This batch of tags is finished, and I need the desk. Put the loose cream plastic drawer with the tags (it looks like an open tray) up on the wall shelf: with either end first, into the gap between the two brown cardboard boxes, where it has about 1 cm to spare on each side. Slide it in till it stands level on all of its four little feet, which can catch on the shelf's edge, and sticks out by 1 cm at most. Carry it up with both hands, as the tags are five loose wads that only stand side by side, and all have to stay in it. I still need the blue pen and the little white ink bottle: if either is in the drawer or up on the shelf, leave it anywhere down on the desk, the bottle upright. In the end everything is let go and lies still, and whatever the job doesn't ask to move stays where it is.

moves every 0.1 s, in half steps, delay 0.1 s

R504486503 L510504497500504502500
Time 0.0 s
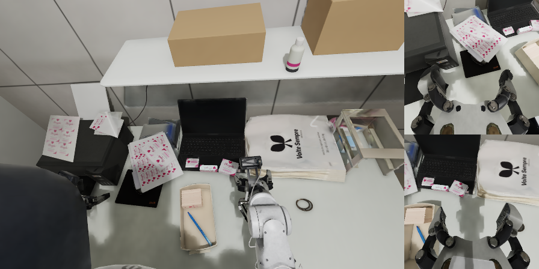C553 R529681329499559581600498503121e532675207 L378673320529556578593502464120e372663197

R509472507 L519506493501510504500
R518446516504500499493 L537512487499518506491
R523432519504498499493 L544516482497522508491
R525430519506498499495 L544516482497520506494
R525430521506500499494 L542516484499520506493
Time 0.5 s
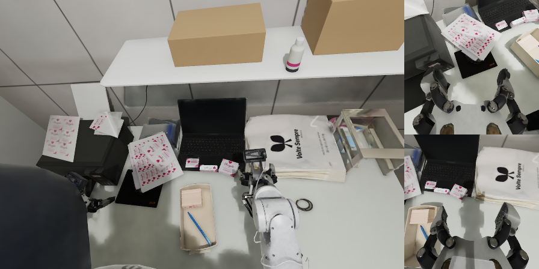C553 R533670331497558581600499504114e535674214 L386676317537558573587506451112e370662197

R525430521504500499495 L544516484499522508494
R525424521e549478550 L546516482497524508500
R518450514e550478528 L531510488499516506500
R518452514504500498494 L529510488499516506493e470486500
R518444518502498500494 L536512485499520506493e458482501
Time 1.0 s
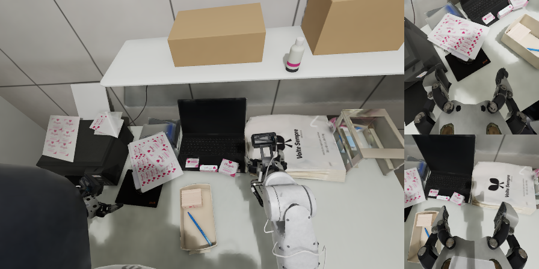C553 R538656335497557582600499505107e544670224 L395679314545561565577511437104e367661197

R525428521e552464544 L542516482497522508495
R520450514e557464521 L526514487499516506500
R520452514504500498494 L527510490499516504494
R518444518504498499494 L535512487499520506494e458482516
R525430521e553450534 L541512487499524508500e450478521
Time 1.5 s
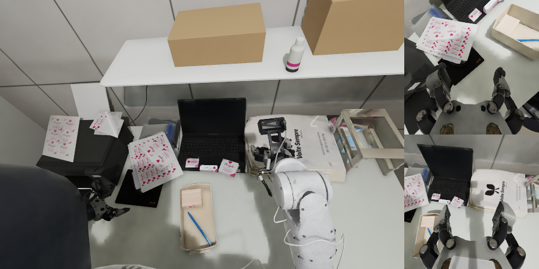C553 R542642339496555584600499506099e553662232 L404681311552564556564514425095e359658199

R520452514e556452513 L525514487497514506500
R522452513503500496495 L525510491499514506494
R518444516502500500495 L533512488499520508494e463484527
R525428519e542442529 L539512487499524508500e454478536
R516450512502500500500e547446506 L523510491499516506500
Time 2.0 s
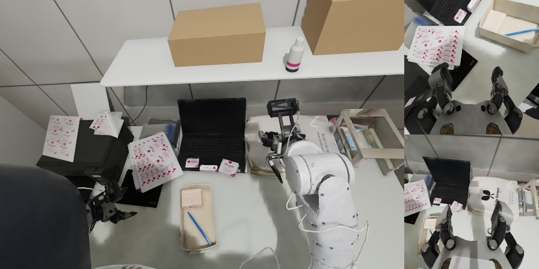C553 R547627343495553584600500506094e562652239 L412685307556569546549516415089e351654205

R522452513503500496494 L525508493499516504494
R520444516502498498494 L533512488499520506494
R525430519504500499500e529442522 L539512487499522508500e467482543
R516450512e534448502 L525508493501514506500e464476535
R520452512502500500494 L523508491501516506494
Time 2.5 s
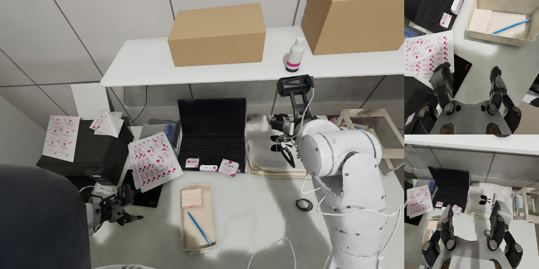C553 R552614347495551586600499506089e570639244 L419687304559572537535518408084e345652213

R520442516502498500494 L531512488499520506494
R525428519e517442520 L537512487499524508500
R514452512e522450501 L523508493499516506500e479482543
R522452511504502499495 L523506493499514504494e478480545
R522442515502500500495 L529512490499520508494
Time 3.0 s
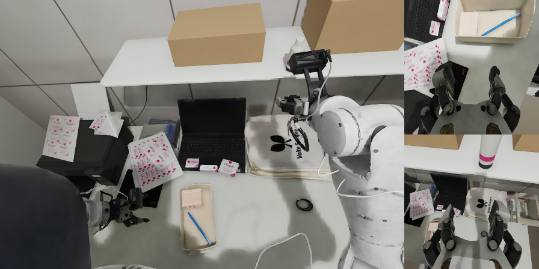C553 R556601350495550586600499507081e574628247 L426690301560576526519518404076e341650223

R523430519e507444521 L537512487499524508500
R514450512504500501500e512452502 L525506493501514504500e493492541
R518452518504500499493 L525506493501514504494e493488543
R520448528502500500494 L529512490499522510495
R520434532e491442527 L537512489499524508500
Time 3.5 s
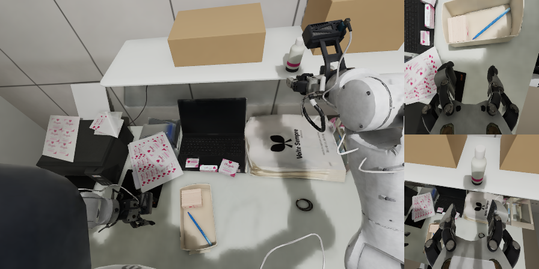C553 R561588355494548587600499508073e574617252 L434693298558580515501518402068e341648233

R512456519e503452506 L526504495501514504500
R512468533502500500494 L527508492499516504494e502490546
R513474555500500500494 L537512487499522506494e508488561
R508472560 L535512489499524510500
R504478548e482458520 L546514484499528510493
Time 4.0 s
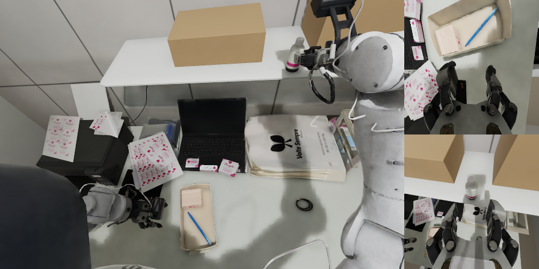C553 R564579366494548587600499508068e570608258 L442696295555584503482516403063e346649246

R503484538e489464511 L558516482499534510493
R507492519 L564518480497536510490e549496582
R501496506 L562518482498536512493e552486588
L560520482500536514490
L564520480500536512493
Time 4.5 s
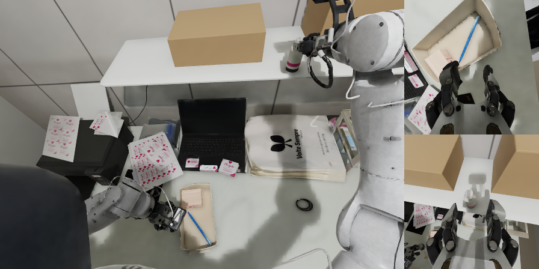C553 R565577371493548587600499508068e568602261 L456701289543589486451510413049e358649263

Re510488487 L564520480500534512490e568466586
Re512486484 L557520485500530512493
R506498497 L537514493501522510500
L529512492501518506493e541458551
L527512492501516506493e540456547
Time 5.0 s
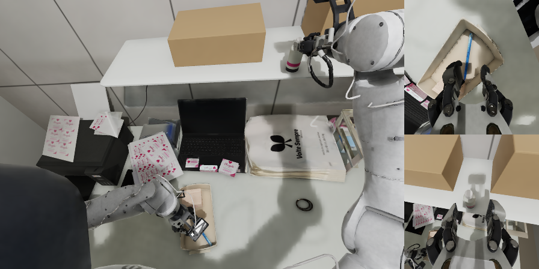C553 R565577371494548588600499508068e569601259 L469705284532591475432504427037e374643279

L524510497501514508500
L520508495501512506500
Re510488487 L518506496500510502500
Re510486487 L512504498500506502500
R504500499 L508504501501506504500
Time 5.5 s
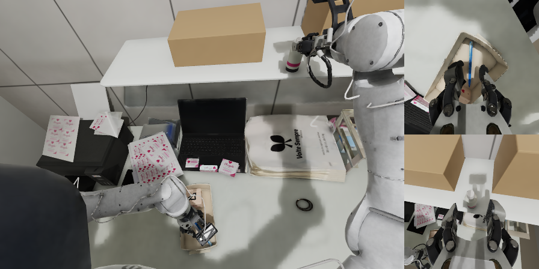C553 R565577371494548588600499508068e570600258 L474707283526592472425502434033e382636286

L510504497500506502500e521466522
L510504499500506502500e521466522
L506504501502506504500
L506504501
Re507490489 L504502499
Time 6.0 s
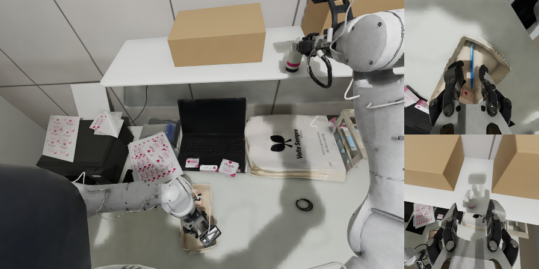C553 R564577371493548588600499508068e570599258 L477708282524593471422500437033e386631289

Re507492491 Le507482509
R504500499 Le505482509
hold
hold
hold
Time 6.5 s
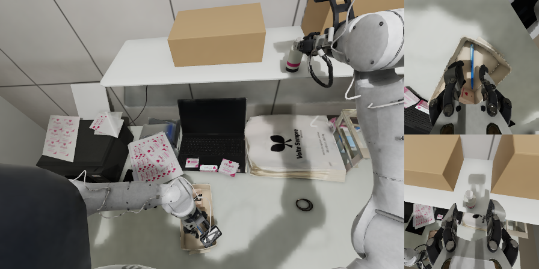C553 R565577371493548588600499508068e571598257 L477708282523593471422500437033e387629290

hold
hold
hold
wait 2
R501504504 L500508500
R499510510 L498516500
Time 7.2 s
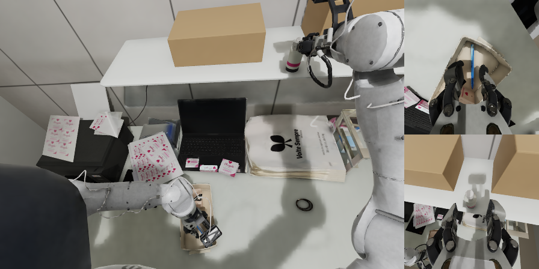C553 R565577371493548588600499508068e571598257 L477709282524593472422501437033e387629290

R495524523500500498495 L496536501500502500495e510496503
R490536534500498498495 L496550499498502500495e516498502
R488542536 L491554505501502504495
R490540534 L495554505
R489534528 L495544495
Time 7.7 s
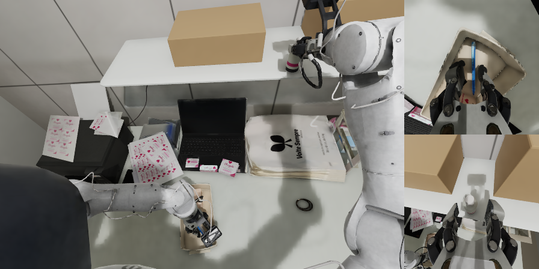C553 R563583378493547588600499508063e569599259 L477720284523593472421501438027e390630290

R491526521 L495534493e517488506
R496518515 L498522496e520474512
R495514509 L495516507
R497510504 L497510504
R496506502 L496508501e511478509
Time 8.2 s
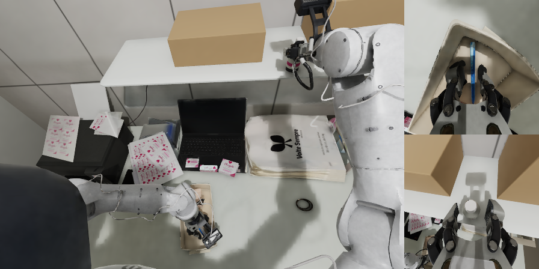C553 R563587382493547588600499508063e568600261 L477724283523593471421500438026e393629291

R498504502498500500464 L496508499500500500474e511478509
R498504502498500500464 L492508501502502502474
R498502500500500500477 L490506499501500504486
R498500500500500500488 L492506499501500504492
R498502500500500500489 L494506499500502502492
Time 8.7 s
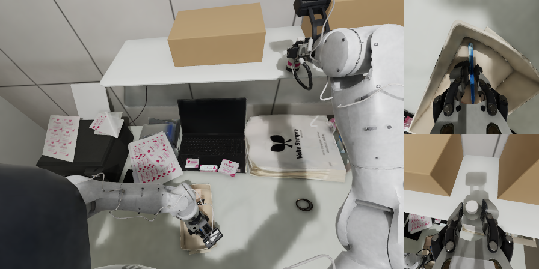C553 R562587382493548588600499508040e567600261 L477725283523593471422500438009e394626292

R498502500500500500489 L494506499500502500492
R498494496 L494486499
R499488492 L494466499
R499482490 L500446500
R501478490 L504442501e500442518
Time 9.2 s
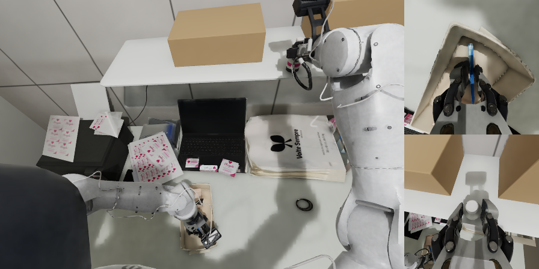C553 R562586381493548587600499508040e567600261 L476719283522593471421500438009e393623293

R499478490 L504450501e504440516
R499482492 L499462506
R499484492 L500470502
R499488494 L500482500
R499488496 L502482500e511466507
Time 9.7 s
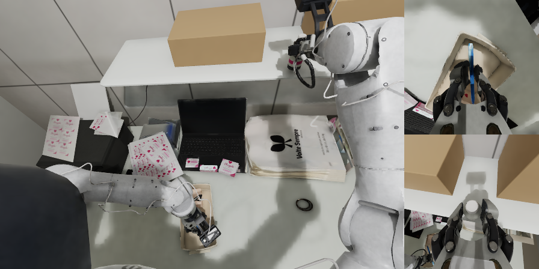C553 R562584379493548587600499508040e568599261 L476711283523593471421500439009e393614295

R499490496 L502482500e513460506
R499490496 L501484504
R499490496 L500486500
R499490496 L502486498
R499490496 L500486500e508470503
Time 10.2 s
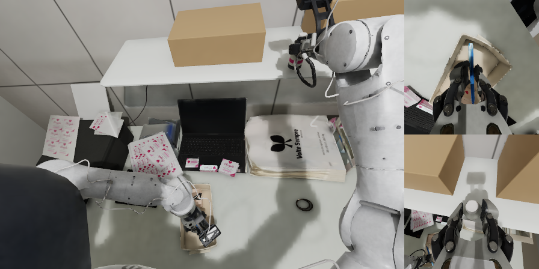C553 R562583379493548587600499508040e568599261 L476707283523593471421500439009e394608296

R499490496 L502484502e510466503
R499490496 L500490502
R500492498 L500496500
R500494498e505490493
R500494498e505492493
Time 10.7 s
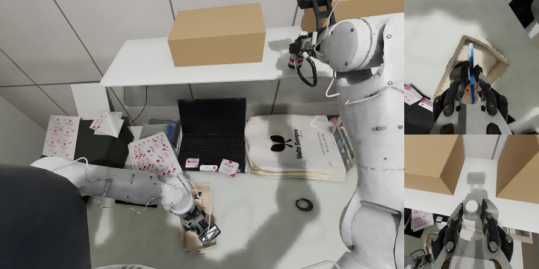C553 R561582378493548587600499509040e568598260 L476706283523593471421500439009e395605296

R504494499
hold
hold
hold
hold
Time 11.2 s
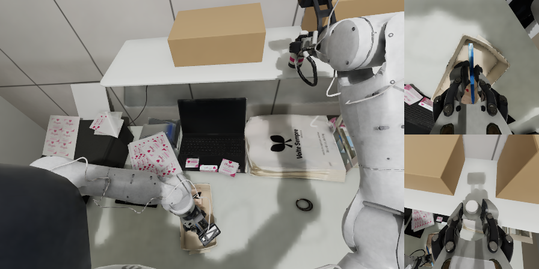C553 R562581378493548588600499508040e568597260 L476705283523593471421500439009e395604296

hold
hold
hold
R500500484 L490500501500496500492
R498500470 L478500503500492500492
R495502448 L459500507500488502492
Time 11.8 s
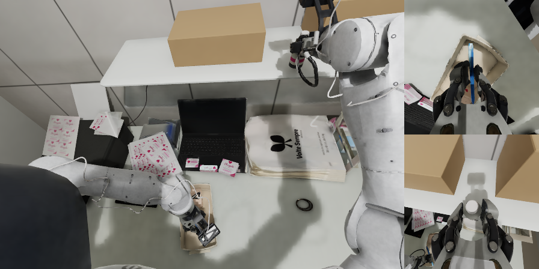C553 R562581375493547588600499508040e571598257 L474705283524593471423500436009e392604296

R492502435 L449498509500484502492
R492500437 L449500509500486500492
R490504435 L449500509500486500492
R491508431 L445500509500484500492
R493508428 L443498509500482500492
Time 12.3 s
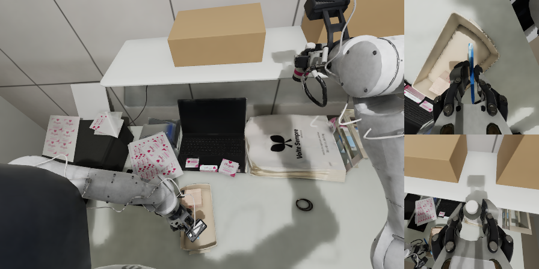C553 R560581358493547588600500508040e578602246 L462705285528593475432500426009e380602295

R494506454 L462500505500488500492
R493524463 L462500505500490500492
R488544455 L451498508500486500492
R491552447498498498490 L439500512500482502492
R491562459 L443500509500482502492
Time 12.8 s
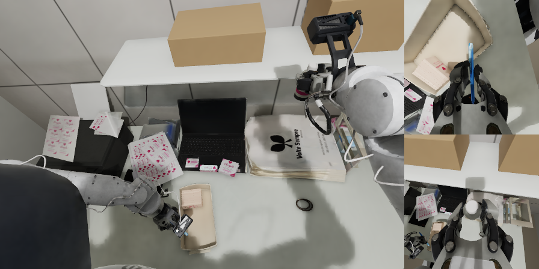C553 R558587346492547588600499509040e583605234 L450705287531593479443500418009e367600291

R492570473 L443498509500482500492
R491578479 L443498509500482500492e435506466
R494554487 L463500507500490500492e457508477
R494554487 L466504502498490500492
R490562483 L456508504500486500492
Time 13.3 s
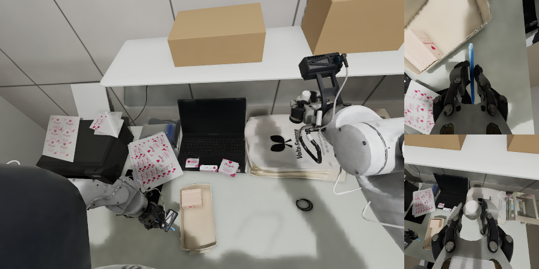C553 R556601341493547588600499509040e586608221 L438705289533593483454500411009e355600285

R491580479 L442512507500482500492
R494556485 L464506503500490500492
R494554485 L476522503500494500492
R490562483 L478538503500494500492
R489580479 L468552502498490502492e486534488
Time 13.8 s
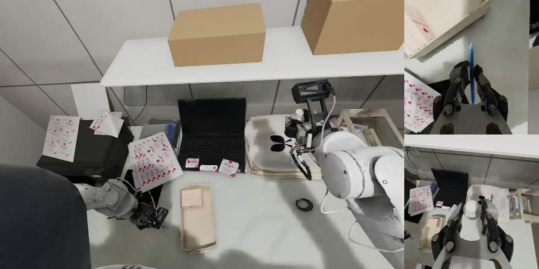C553 R555615337493547588600499509040e586607212 L429709291535593487462501407009e349601281

R494556485 L480534501498494500492e489528489
R494554485498498500490 L494534499
R492562483 L500544502
R489582477 L498556498
R492554485 L496538497
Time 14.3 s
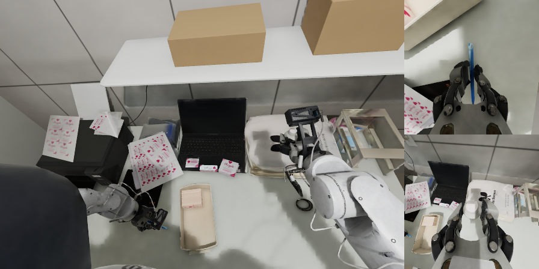C553 R553630333492546588600499509040e586605205 L427720291535593487464501407009e349607280

R492554485 L496524497
R492562483 L498520500
R489582475 L498524498
R492554483 L498516496
R492552483 L498510498
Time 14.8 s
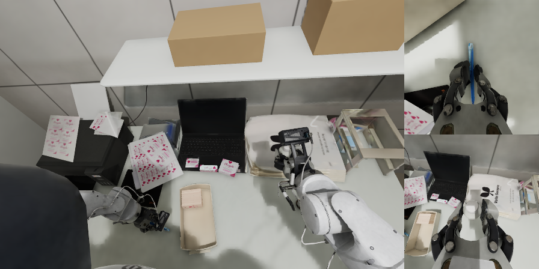C553 R551644330492547588600499510040e586604202 L427725291535593487465500406009e351610281

R492560483 L498508500
R489580477 L498508500
R490554483496498499490 L498506498
R490552483 L498504498
R488562483 L500504498
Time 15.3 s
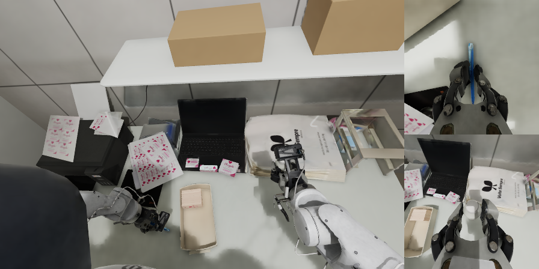C553 R550656327492546588599498510040e586604202 L427726291535593487465500406009e351611282

R487580475 L500504498
R492554483 L498504498
R492552485 L498502500500500502520
R492562483 L498500500500500502520
R489580475 L500500500500500500515e495506495
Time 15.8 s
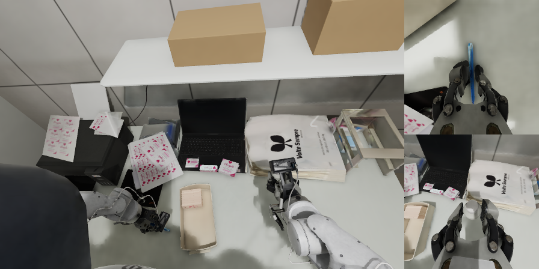C553 R548671323492547588599498510040e586606204 L426726291534593487465500407025e351611282

R492554483 Le495506495
R492552485
R492562483500498500490
R489580475
R492552483
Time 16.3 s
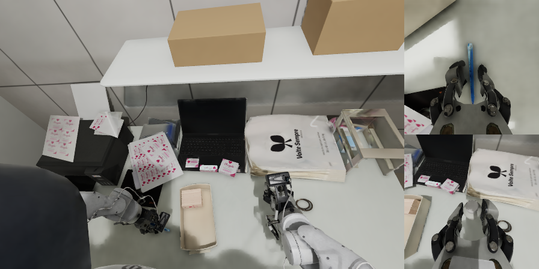C553 R546686319491547588599498511040e586610208 L426726291534593487465500407027e351612281

R492552483 L502490500
R492562483 L500482500
R489580475 L502476502
R492552483 L502484504
R492550485 L506468499501498494500
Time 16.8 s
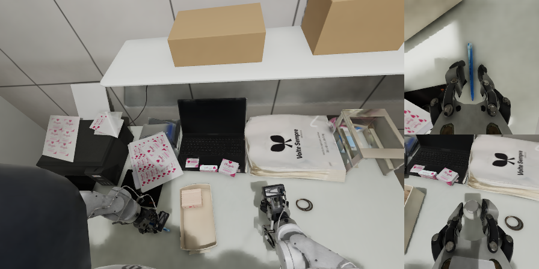C553 R545700315491548588599499511040e586617213 L426723291534593487465500406027e348610280

R492562483 L509448495499494490500
R489574477 L512440498498494488500
R492556485e492536503 L520436495500492482500
R495538493e494528497 L527432488501488476500e453494452
R499526494 L521448489501490480500e462502458
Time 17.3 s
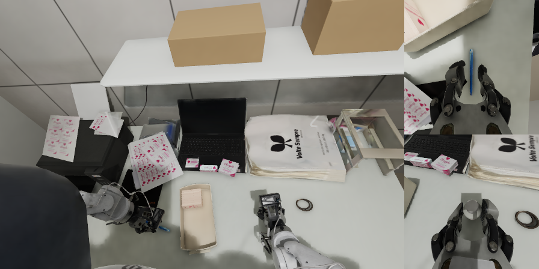C553 R544712313491547588599498511040e584623216 L430708289548587489472504404027e342606274

R497518494 L534462482499488478500
R498508498 L551466475498486472500
R496506499 L537478477498492482500
R498504498 L539492475498492484500
R498504496 L557492473499488476500
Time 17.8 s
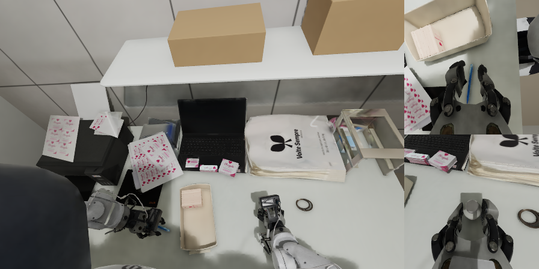C553 R544714312491547588599498511040e584625216 L440701285564577495483508402027e337609268

R498504496 L550496467495492480500
R498504496498498500529 L550498467496492482500
R498502498498498500529 L560498468499488476500e508546499
R500502498500500500520 L552500465497492480500e507546495
L554500465495490480500
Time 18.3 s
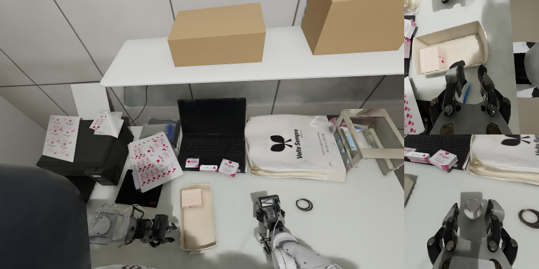C553 R543714312491547588599498511067e584625216 L453701278577563500493508401027e339616269

L562496468497488476500
L554500465497492480500
L541502473498494484500
L536500479498494486500
L530502484499494490500
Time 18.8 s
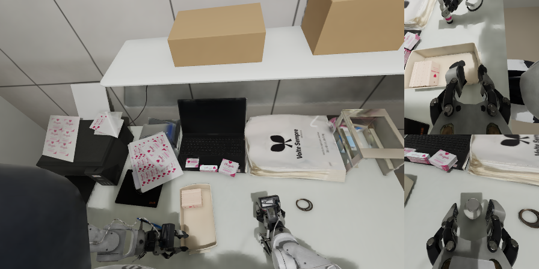C553 R543714312491547588599498511067e584625216 L466700272587549506503507400027e344626270

L525500487499496492500
L521500489499496492500
L517500492499496494500e505522491
L513500492499498496500e503520492
L511500495499498496500
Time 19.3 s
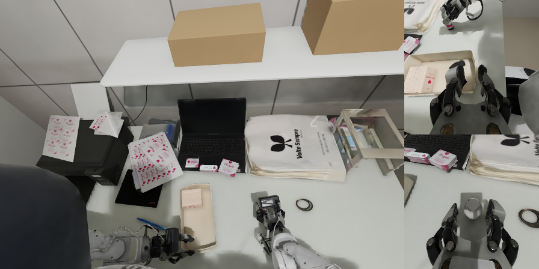C553 R543714312491548587599498511067e584625216 L471699269589544509507506400027e346631269

L511500495499498496500
L511500495499498494500
L511500495
L506502497
hold
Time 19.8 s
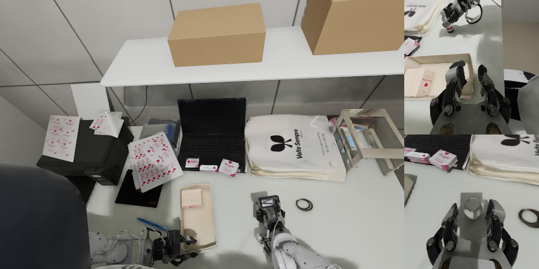C553 R543714312491548587599498511067e584625215 L473699268590542510508505400027e347633269

hold
hold
R502490488
R503482475
R507466447
R508452424
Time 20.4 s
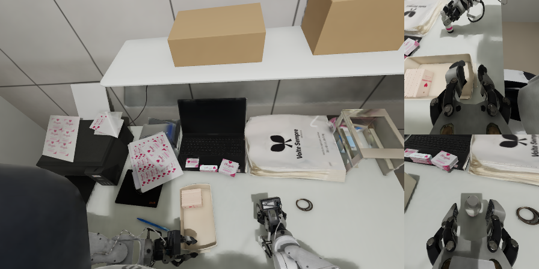C553 R544710307490547588599499512067e585621213 L473700268590541510508506400027e347633269

R491458427
R468466440496500501500
R459470449
R448484468496500502488
R433496482496500502488
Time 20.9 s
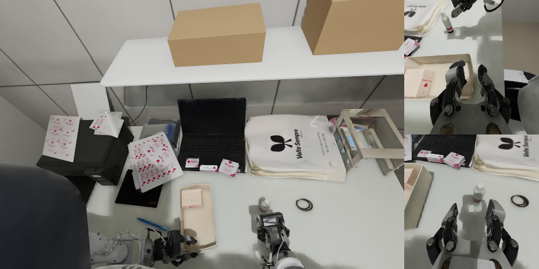C553 R538702293492549587599498511063e586613208 L473700268590541510508506401027e347633269

R420498490497500504492
R449500492
R447500493496498502491
R438500492496500501491
R418498492497500504495
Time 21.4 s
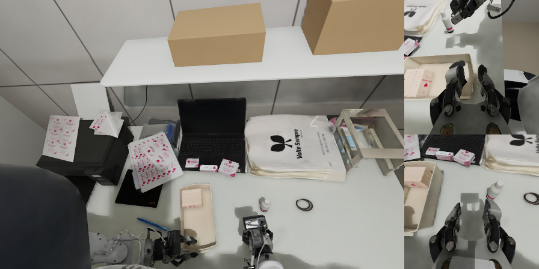C553 R522702291491551586599499510048e585621211 L473700268590541510508506401027e347633269

R447500493
R447500493499498504491
R438500492496500501491
R422498490496500502494e462586454
R449496494e465572432
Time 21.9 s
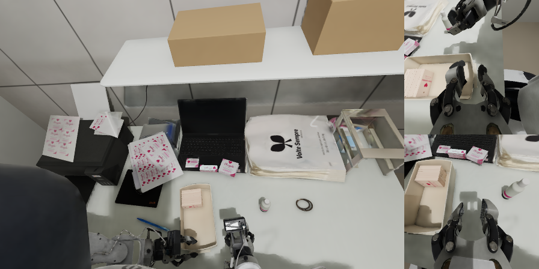C553 R506701290489552585599501513038e580634212 L473700268590541510508506401027e347633269

R464506488494506503492e456572421
R462510487492506503492
R461502491496504502495
R467500494
R475502495
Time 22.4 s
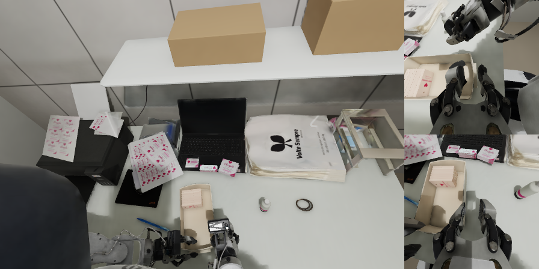C553 R496701288490554584599502510031e571649201 L473700268590541510508506401027e347633269

R481502496498502502500
R486502498
R488502500
R490500499e477516475
R488500498e474516469
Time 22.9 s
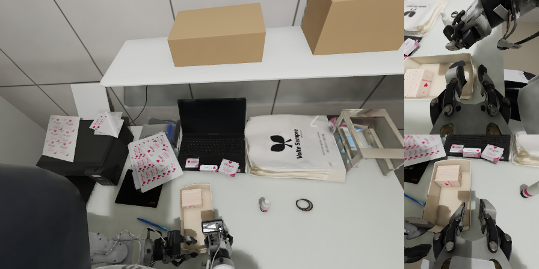C553 R492701288490554584599502510031e566654198 L473700268590541510508506401027e347633269

R489504495496502501500
R494502499
Re488506483
Re490504481
hold
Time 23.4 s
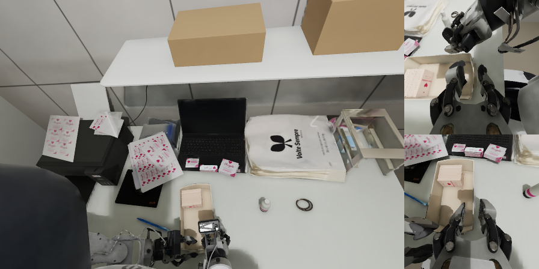C553 R490702288491555583600503510031e562656194 L473700268590541510508506401027e348634269

hold
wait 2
R500508500500500500495 L504506501
R500518500500500500495 L510514501
R500538498500500500494e471510463 L514528500500500500495
R502550500e460512453 L516538500500500500495
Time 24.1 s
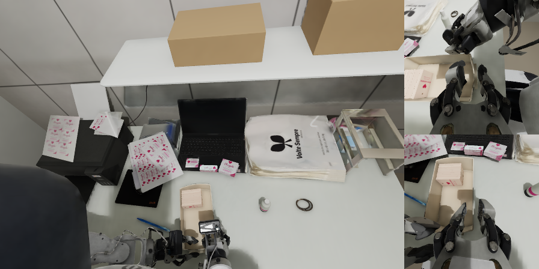C553 R489705288489554584599503511025e560657192 L475702268591541510508506401026e349635269

R507552495 L508540501
R506542497 L502536500
R502528498 L498528498
R502520498e472506471 L498520496
R500510498500500500476e474504473 L499510496500500500477
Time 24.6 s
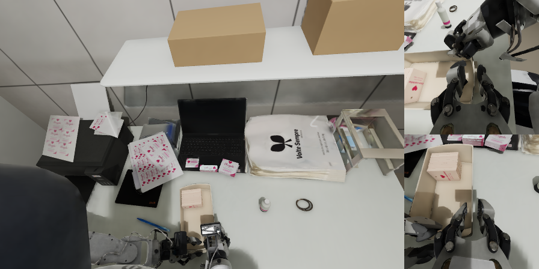C553 R490713288490554584599503511023e554659186 L476710269591541511509506401023e353639269

R503508496498504500476 L499504496500500500477
R502504498498502500489 L499502496500500500489
hold
hold
hold
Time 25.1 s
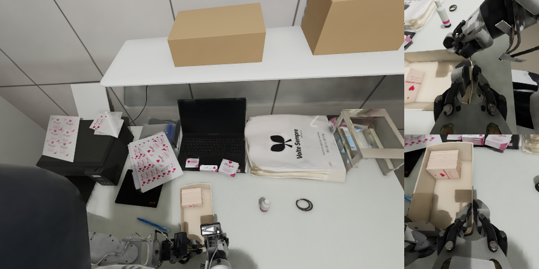C553 R490714288491555583600503509003e552660184 L477710269591541511509507401003e353640269

R502500500 L500498498
R504496501 L500496500
R506488503 L504488501
R509480507e494496485 L507480505
R516464514e496494484 L514466512
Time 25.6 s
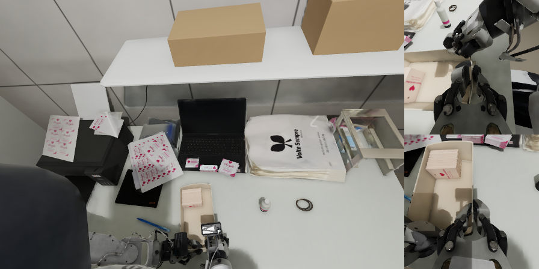C553 R490713288490556582599504510003e552659183 L477709268590542511509506401003e353639270

R523452519 L518454518e494492501
R523450523 L519452522e494494501
R521452522 L519456520
R516464518e499496492 L514468516
R512472517e490500487 L510476513
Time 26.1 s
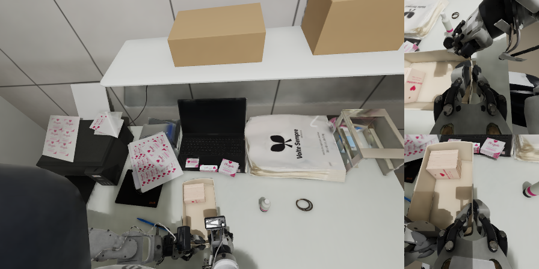C553 R495704291490556582599504510003e554658182 L481700272590541511509506401003e353638271

R507484507 L505488505
R505490505 L502492504
R503492506 L501494504
R503492506 L501494504
R503492506 L501496504
R503492506 L501496504
R503494506 L501496504
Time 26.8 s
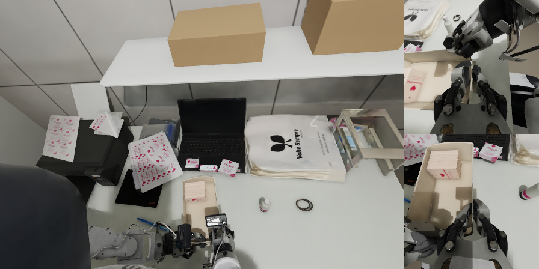C553 R495703291490556582600504509003e553658181 L482698273590541511509506401003e353637271

R502496504
R502496502
hold
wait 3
R506496503 L504498501
R511494507 L509494505
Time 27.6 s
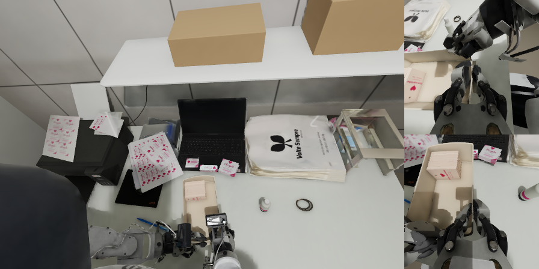C553 R496702292490555583600504509003e553657181 L482697273591541511509506401003e354637272

R524486515 L522486513
R535478522 L533480520
R548468530 L546470528
R555464533e519488506 L552466532
R540472525e510494503 L537476523
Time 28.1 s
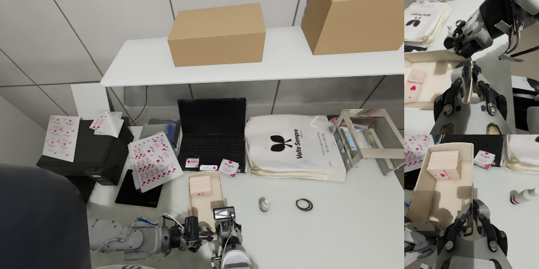C553 R505696297490556582599504509003e558655183 L491692279591541511509506401003e359637275

R539474523 L537476521500502500497
R548472528 L546472526
R553464534 L550466532e536508515
R553464534 L550468532e538508513
R555464533502502498498 L552466532
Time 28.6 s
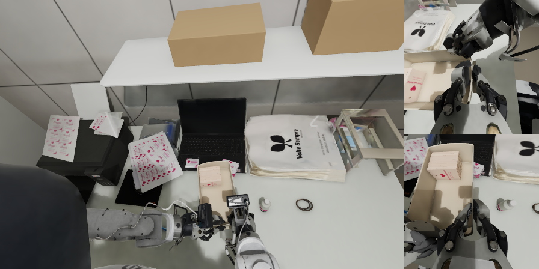C553 R516689304490556582599504509003e562651185 L502684285591541510508506400003e368637281

R551464534 L548468530502502500497
R559458539 L557460535
R572452543 L570454541
R579438546502502498498 L576444543
R576436543 L574440541500502500497e567494516
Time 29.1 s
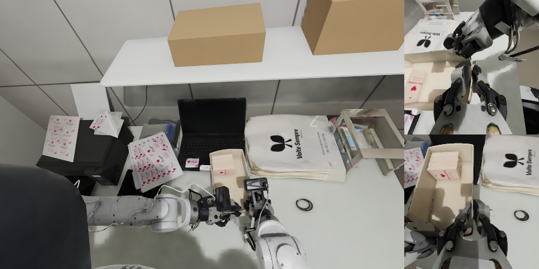C553 R531678313491556582600504508003e567649189 L518674294591541509507506400004e381636286

R574428539502504498498e511498525 L569432535e564492514
R571424533e512500527 L566428530500502498497
R566416528 L564420524
R563410522504504499498 L561416518502502500497
R557404517 L554410513502504500497
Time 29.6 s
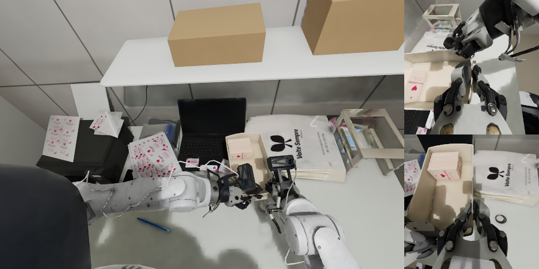C553 R548659320493556582600503506003e571646195 L534655302591541507506506400004e397630290

R552402511 L549406508
R547398504502504500498 L544402498502504500497e551472504
R542396499 L539400493e548474500
R540392495 L537398491500504498497
R537392493504504499498 L535398487
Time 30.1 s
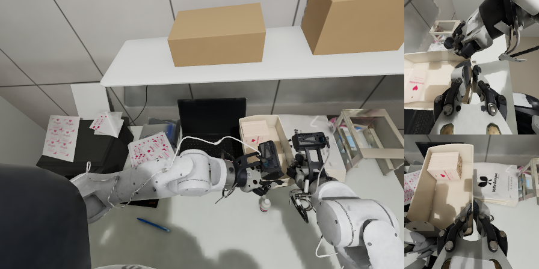C553 R559635319495557582600504504003e577639202 L544631302591542505503506400004e409621292

R535392493504504499498 L533398488502504498497
R535392491504504499498 L533398488
R533390492504506499498 L529396488500504500497
R529390492502506500498e528414511 L525394489500506500497
R524388495502506498498e525404507 L521394489502506500497
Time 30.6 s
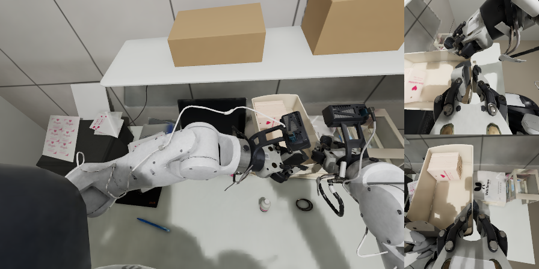C553 R566609317498556583600504500003e583624208 L551604300591541502500505400004e419607291

R521390493502506498498 L517396490502506500497
R517398494502506500498 L515404490502508500497
R515406494502506500498 L511412491502508500497
R512424496 L509430491
R512438496502504500498 L509442491
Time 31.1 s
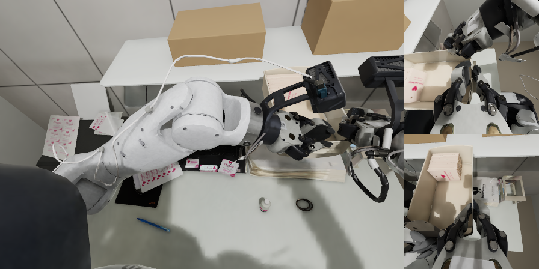C553 R569586316502555583600503496003e586604209 L553581299591541498495506400004e426593288

R510460497 L507464493500504500497
R506472497 L505478493
R504488499 L503492494e499478496
R504494499 L503498492e496484499
R504498499 L503502494
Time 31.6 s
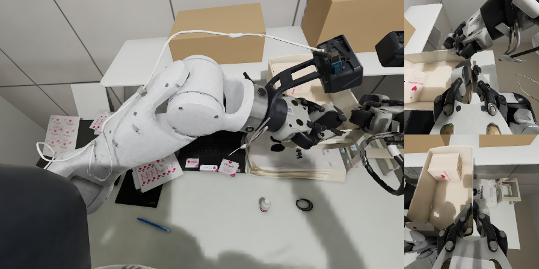C553 R570580315503555583600503494003e586598208 L554575299591541497494506400004e428587287

R504498499 L503502494
R504498499 L503502494
L503502494
L503504494
L501504496
L501502496
L501502496
L501502496
L501502496
L501502496
L501502496
L501502496
L501502496
R501500508 L500504502
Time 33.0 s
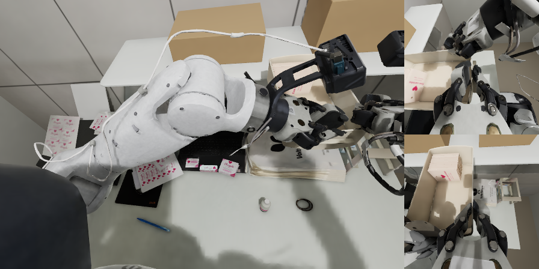C553 R570580315503555583600503494003e586597209 L554575299591541497494506400004e428586286

R502500514500502500498 L501504508
R504502528 L505506524
R507502539500504500498 L506506533500504502497
R508504549 L508508545e522476481
R509506555500504498498 L509508553498504500497e531472472
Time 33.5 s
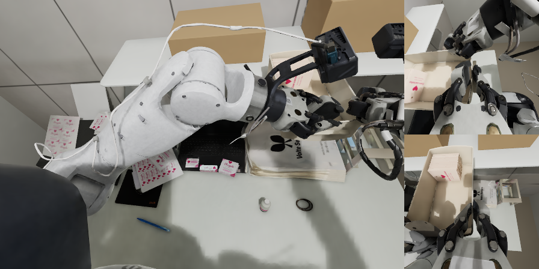C553 R572580323504555583600504493003e585593210 L555575307591540495492506400004e430584284

R508514549 L508516545
R507520539 L507524535
R505522524 L505524520
R502520512 L503522506
R501514506 L502516500
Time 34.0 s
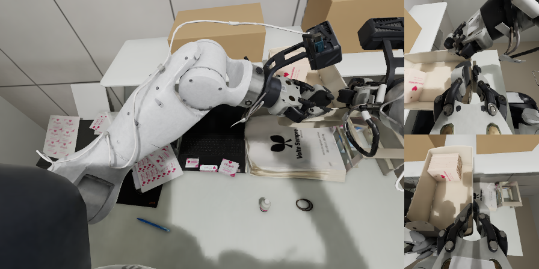C553 R573584331506555583600503491003e584588212 L556579315591540495492506401004e435582280

R500510502 L502514498
R500506502 L501508496500502502525
L499506496500502502525
L500502498500502500518
R494506499 L499500504
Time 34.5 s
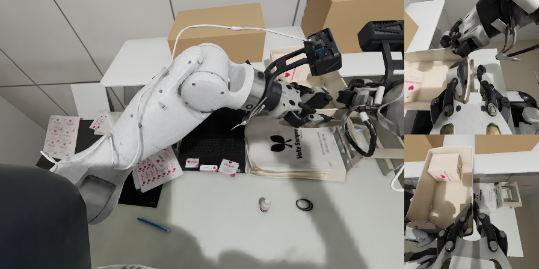C553 R574584331507554584600503490003e585588212 L556581314591541493490506401027e435583280

R494506499 L499500506
R494504499
R494504499
R496502501 L496490502
L492482501
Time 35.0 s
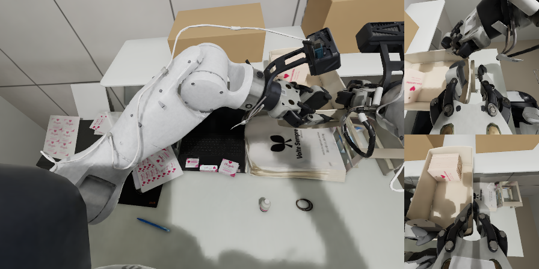C553 R573585331506555583600503491003e585588212 L556581315591541493490506401027e434582281

L480458501
L468440502
L447454499e438484534
R501500504 L432476493e410504554
R501500506 L427502497
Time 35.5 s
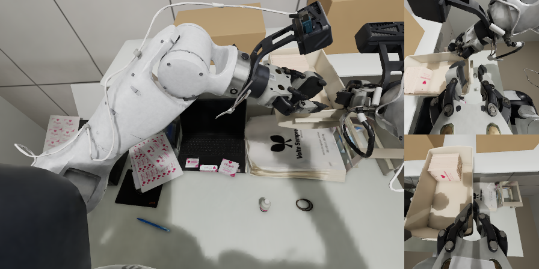C553 R573585331506555583600503491003e584588212 L546571314591541494491506401027e426579285

R503500510 L430500491
R505500511 L430498489
R506500513 L428496491
R504500516 L428498489
R504500518 L426496491
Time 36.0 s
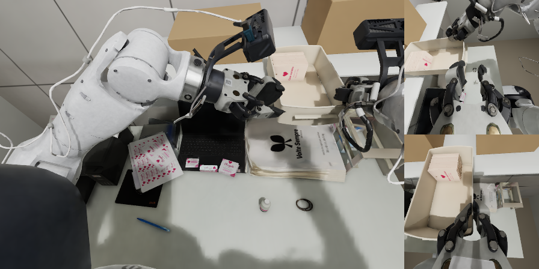C553 R574585334506555583600503491003e584586214 L528571312591541494490506401027e406584293

R507500519 L430496491
R505500511 L457498495e469520506
R505500507 L465498494e476522505
R503500510 L461498493
R503500510 L459496497
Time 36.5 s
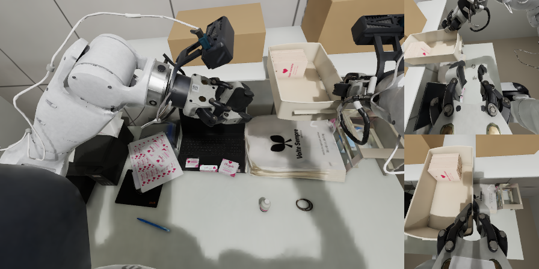C553 R574585338506555583600503491003e583584215 L515570310591541493490506401027e395588295

R503500508 L467498498
R503500506 L475498497
R502500504 L480498499
L488498500
R502500502 L490498499
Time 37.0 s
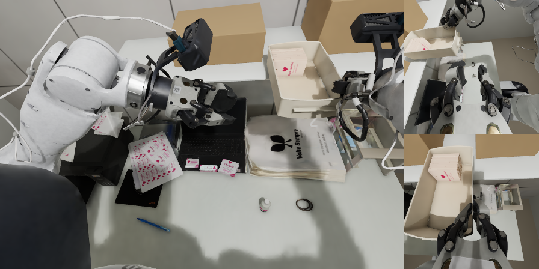C553 R575585339506555583600503491003e583582216 L509570310591541493490506401027e390589296

R502500504 L488500498
R502500504 L486500500
R501500504 L486500500
L486498500
R500500502 L490498499
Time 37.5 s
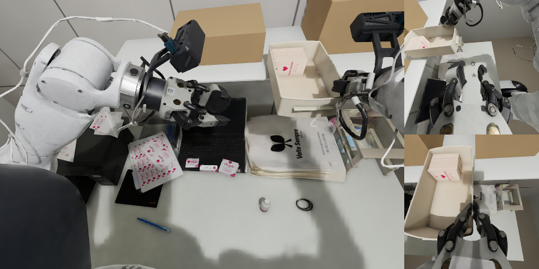C553 R575585339506555583600503491003e583582216 L506570310591541493490506401027e388590296

L496498501
hold
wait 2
R502500504
R501500508
R502500516
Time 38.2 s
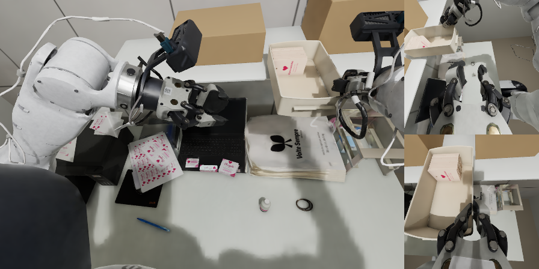C553 R575585340506555583600503491003e582581218 L506570310591541493490506401027e387590295

R501500522
R502500534
R503500542
R506500550
R507500554
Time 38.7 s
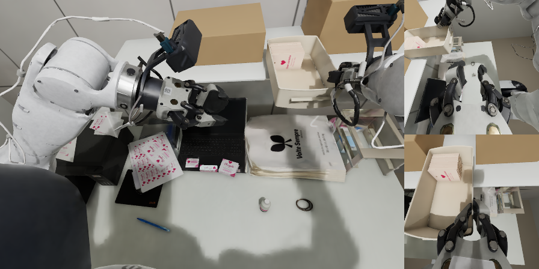C553 R576585349506555583600503491003e579576224 L506570310591541493490506401027e387590295

R507500556
R505500558
R505500558
R507500558
R507500558
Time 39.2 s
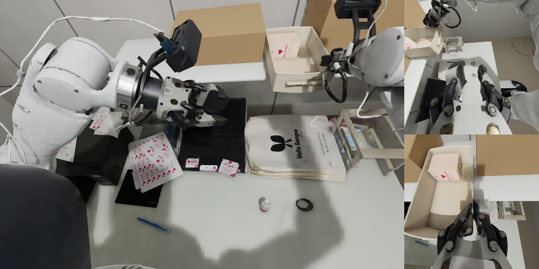C553 R577585364506555583600503492003e573571236 L506570310591541493490506401027e387590295

R507500558
R505500558
R507500556
R504500534
R504500528
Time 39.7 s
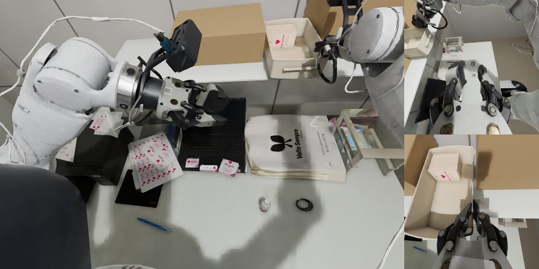C553 R578585377506555583600503491003e565570249 L506570310591541493490506401027e387590295

R504500532
R502500532
R503500522
R502502518
R502502516502502502498
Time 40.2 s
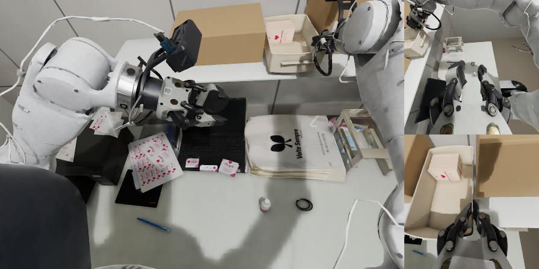C553 R579585383506555583600503491003e560571256 L506570310591541493490506401027e387590295

R502504514
R502504514
R502504512
R501506508504500499498
R501508504
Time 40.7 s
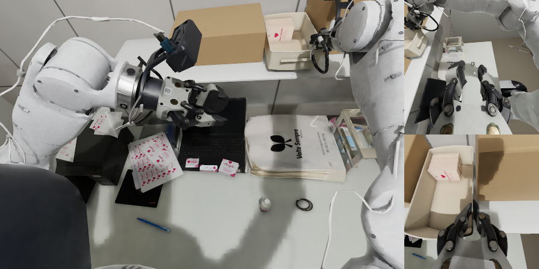C553 R579586387506553585600503491003e558572259 L506570310591541493490506401027e387590295

R500506502
R502504500502500500498
R502502500
hold
hold
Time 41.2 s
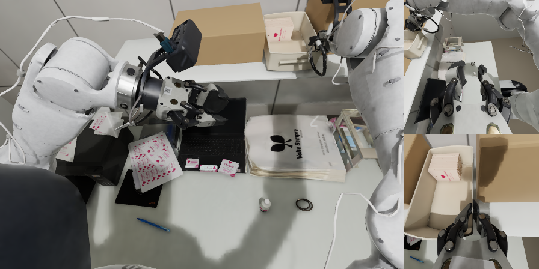C553 R579587387506551586600503491003e559573259 L506570310591541493490506401027e387590295

hold
R502500498500500500516
R502500500500500500516
R500502500500500500511
R500504500
R498504500
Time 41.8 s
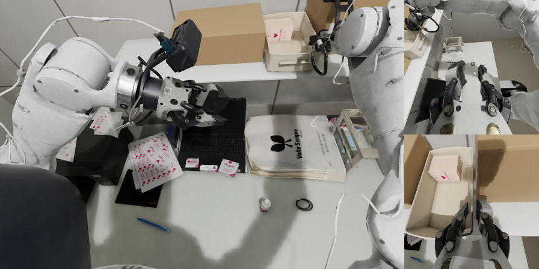C553 R579586387506551586600503491017e559572258 L506570310591541493490506401027e387590295

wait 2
R500492498
R499484494
R500458484500500500509
R499436476500500500509
R501422447502500500511
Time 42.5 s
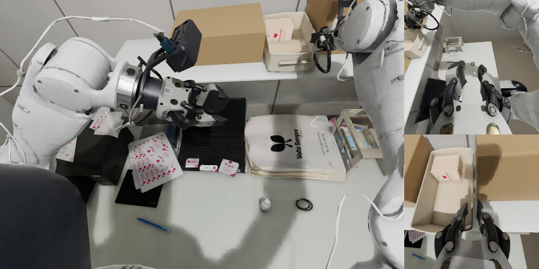C553 R580580384506552585600503491025e561570255 L506570310591541493490506401027e387590295

R502422421502500500507
R506424408502500500510
R503428411502500500507
R500446436502500500506
R501462458
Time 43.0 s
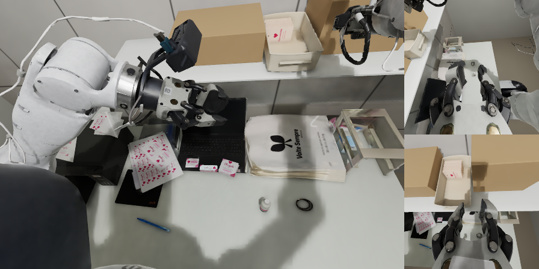C553 R580563364506551586599504490038e566564242 L506570310591541493490506401027e387590295

R499484480
R501494494
hold
hold
hold
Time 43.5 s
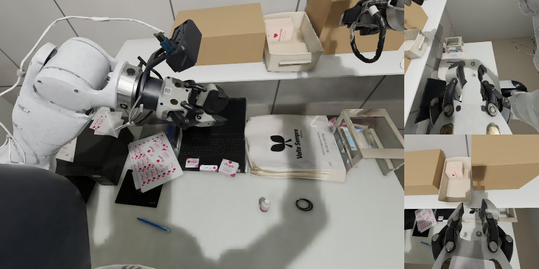C553 R580561362506551586599503491039e567564239 L506570310591541493490506401027e387590295

hold
hold
hold
hold
hold
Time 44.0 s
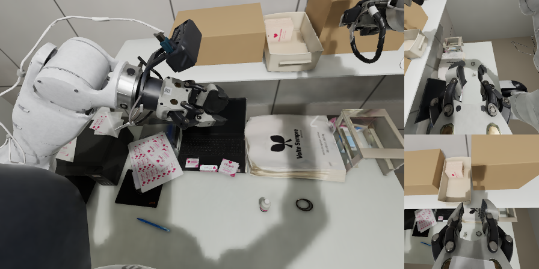C553 R580561362506551586599503490039e567564239 L506570310591541493490506401027e387590295

hold
hold
hold
hold
hold
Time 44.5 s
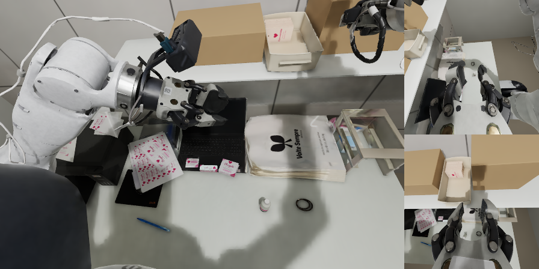C553 R580561362507551586599503490039e567564239 L506570310591541493490506401027e387590295

done
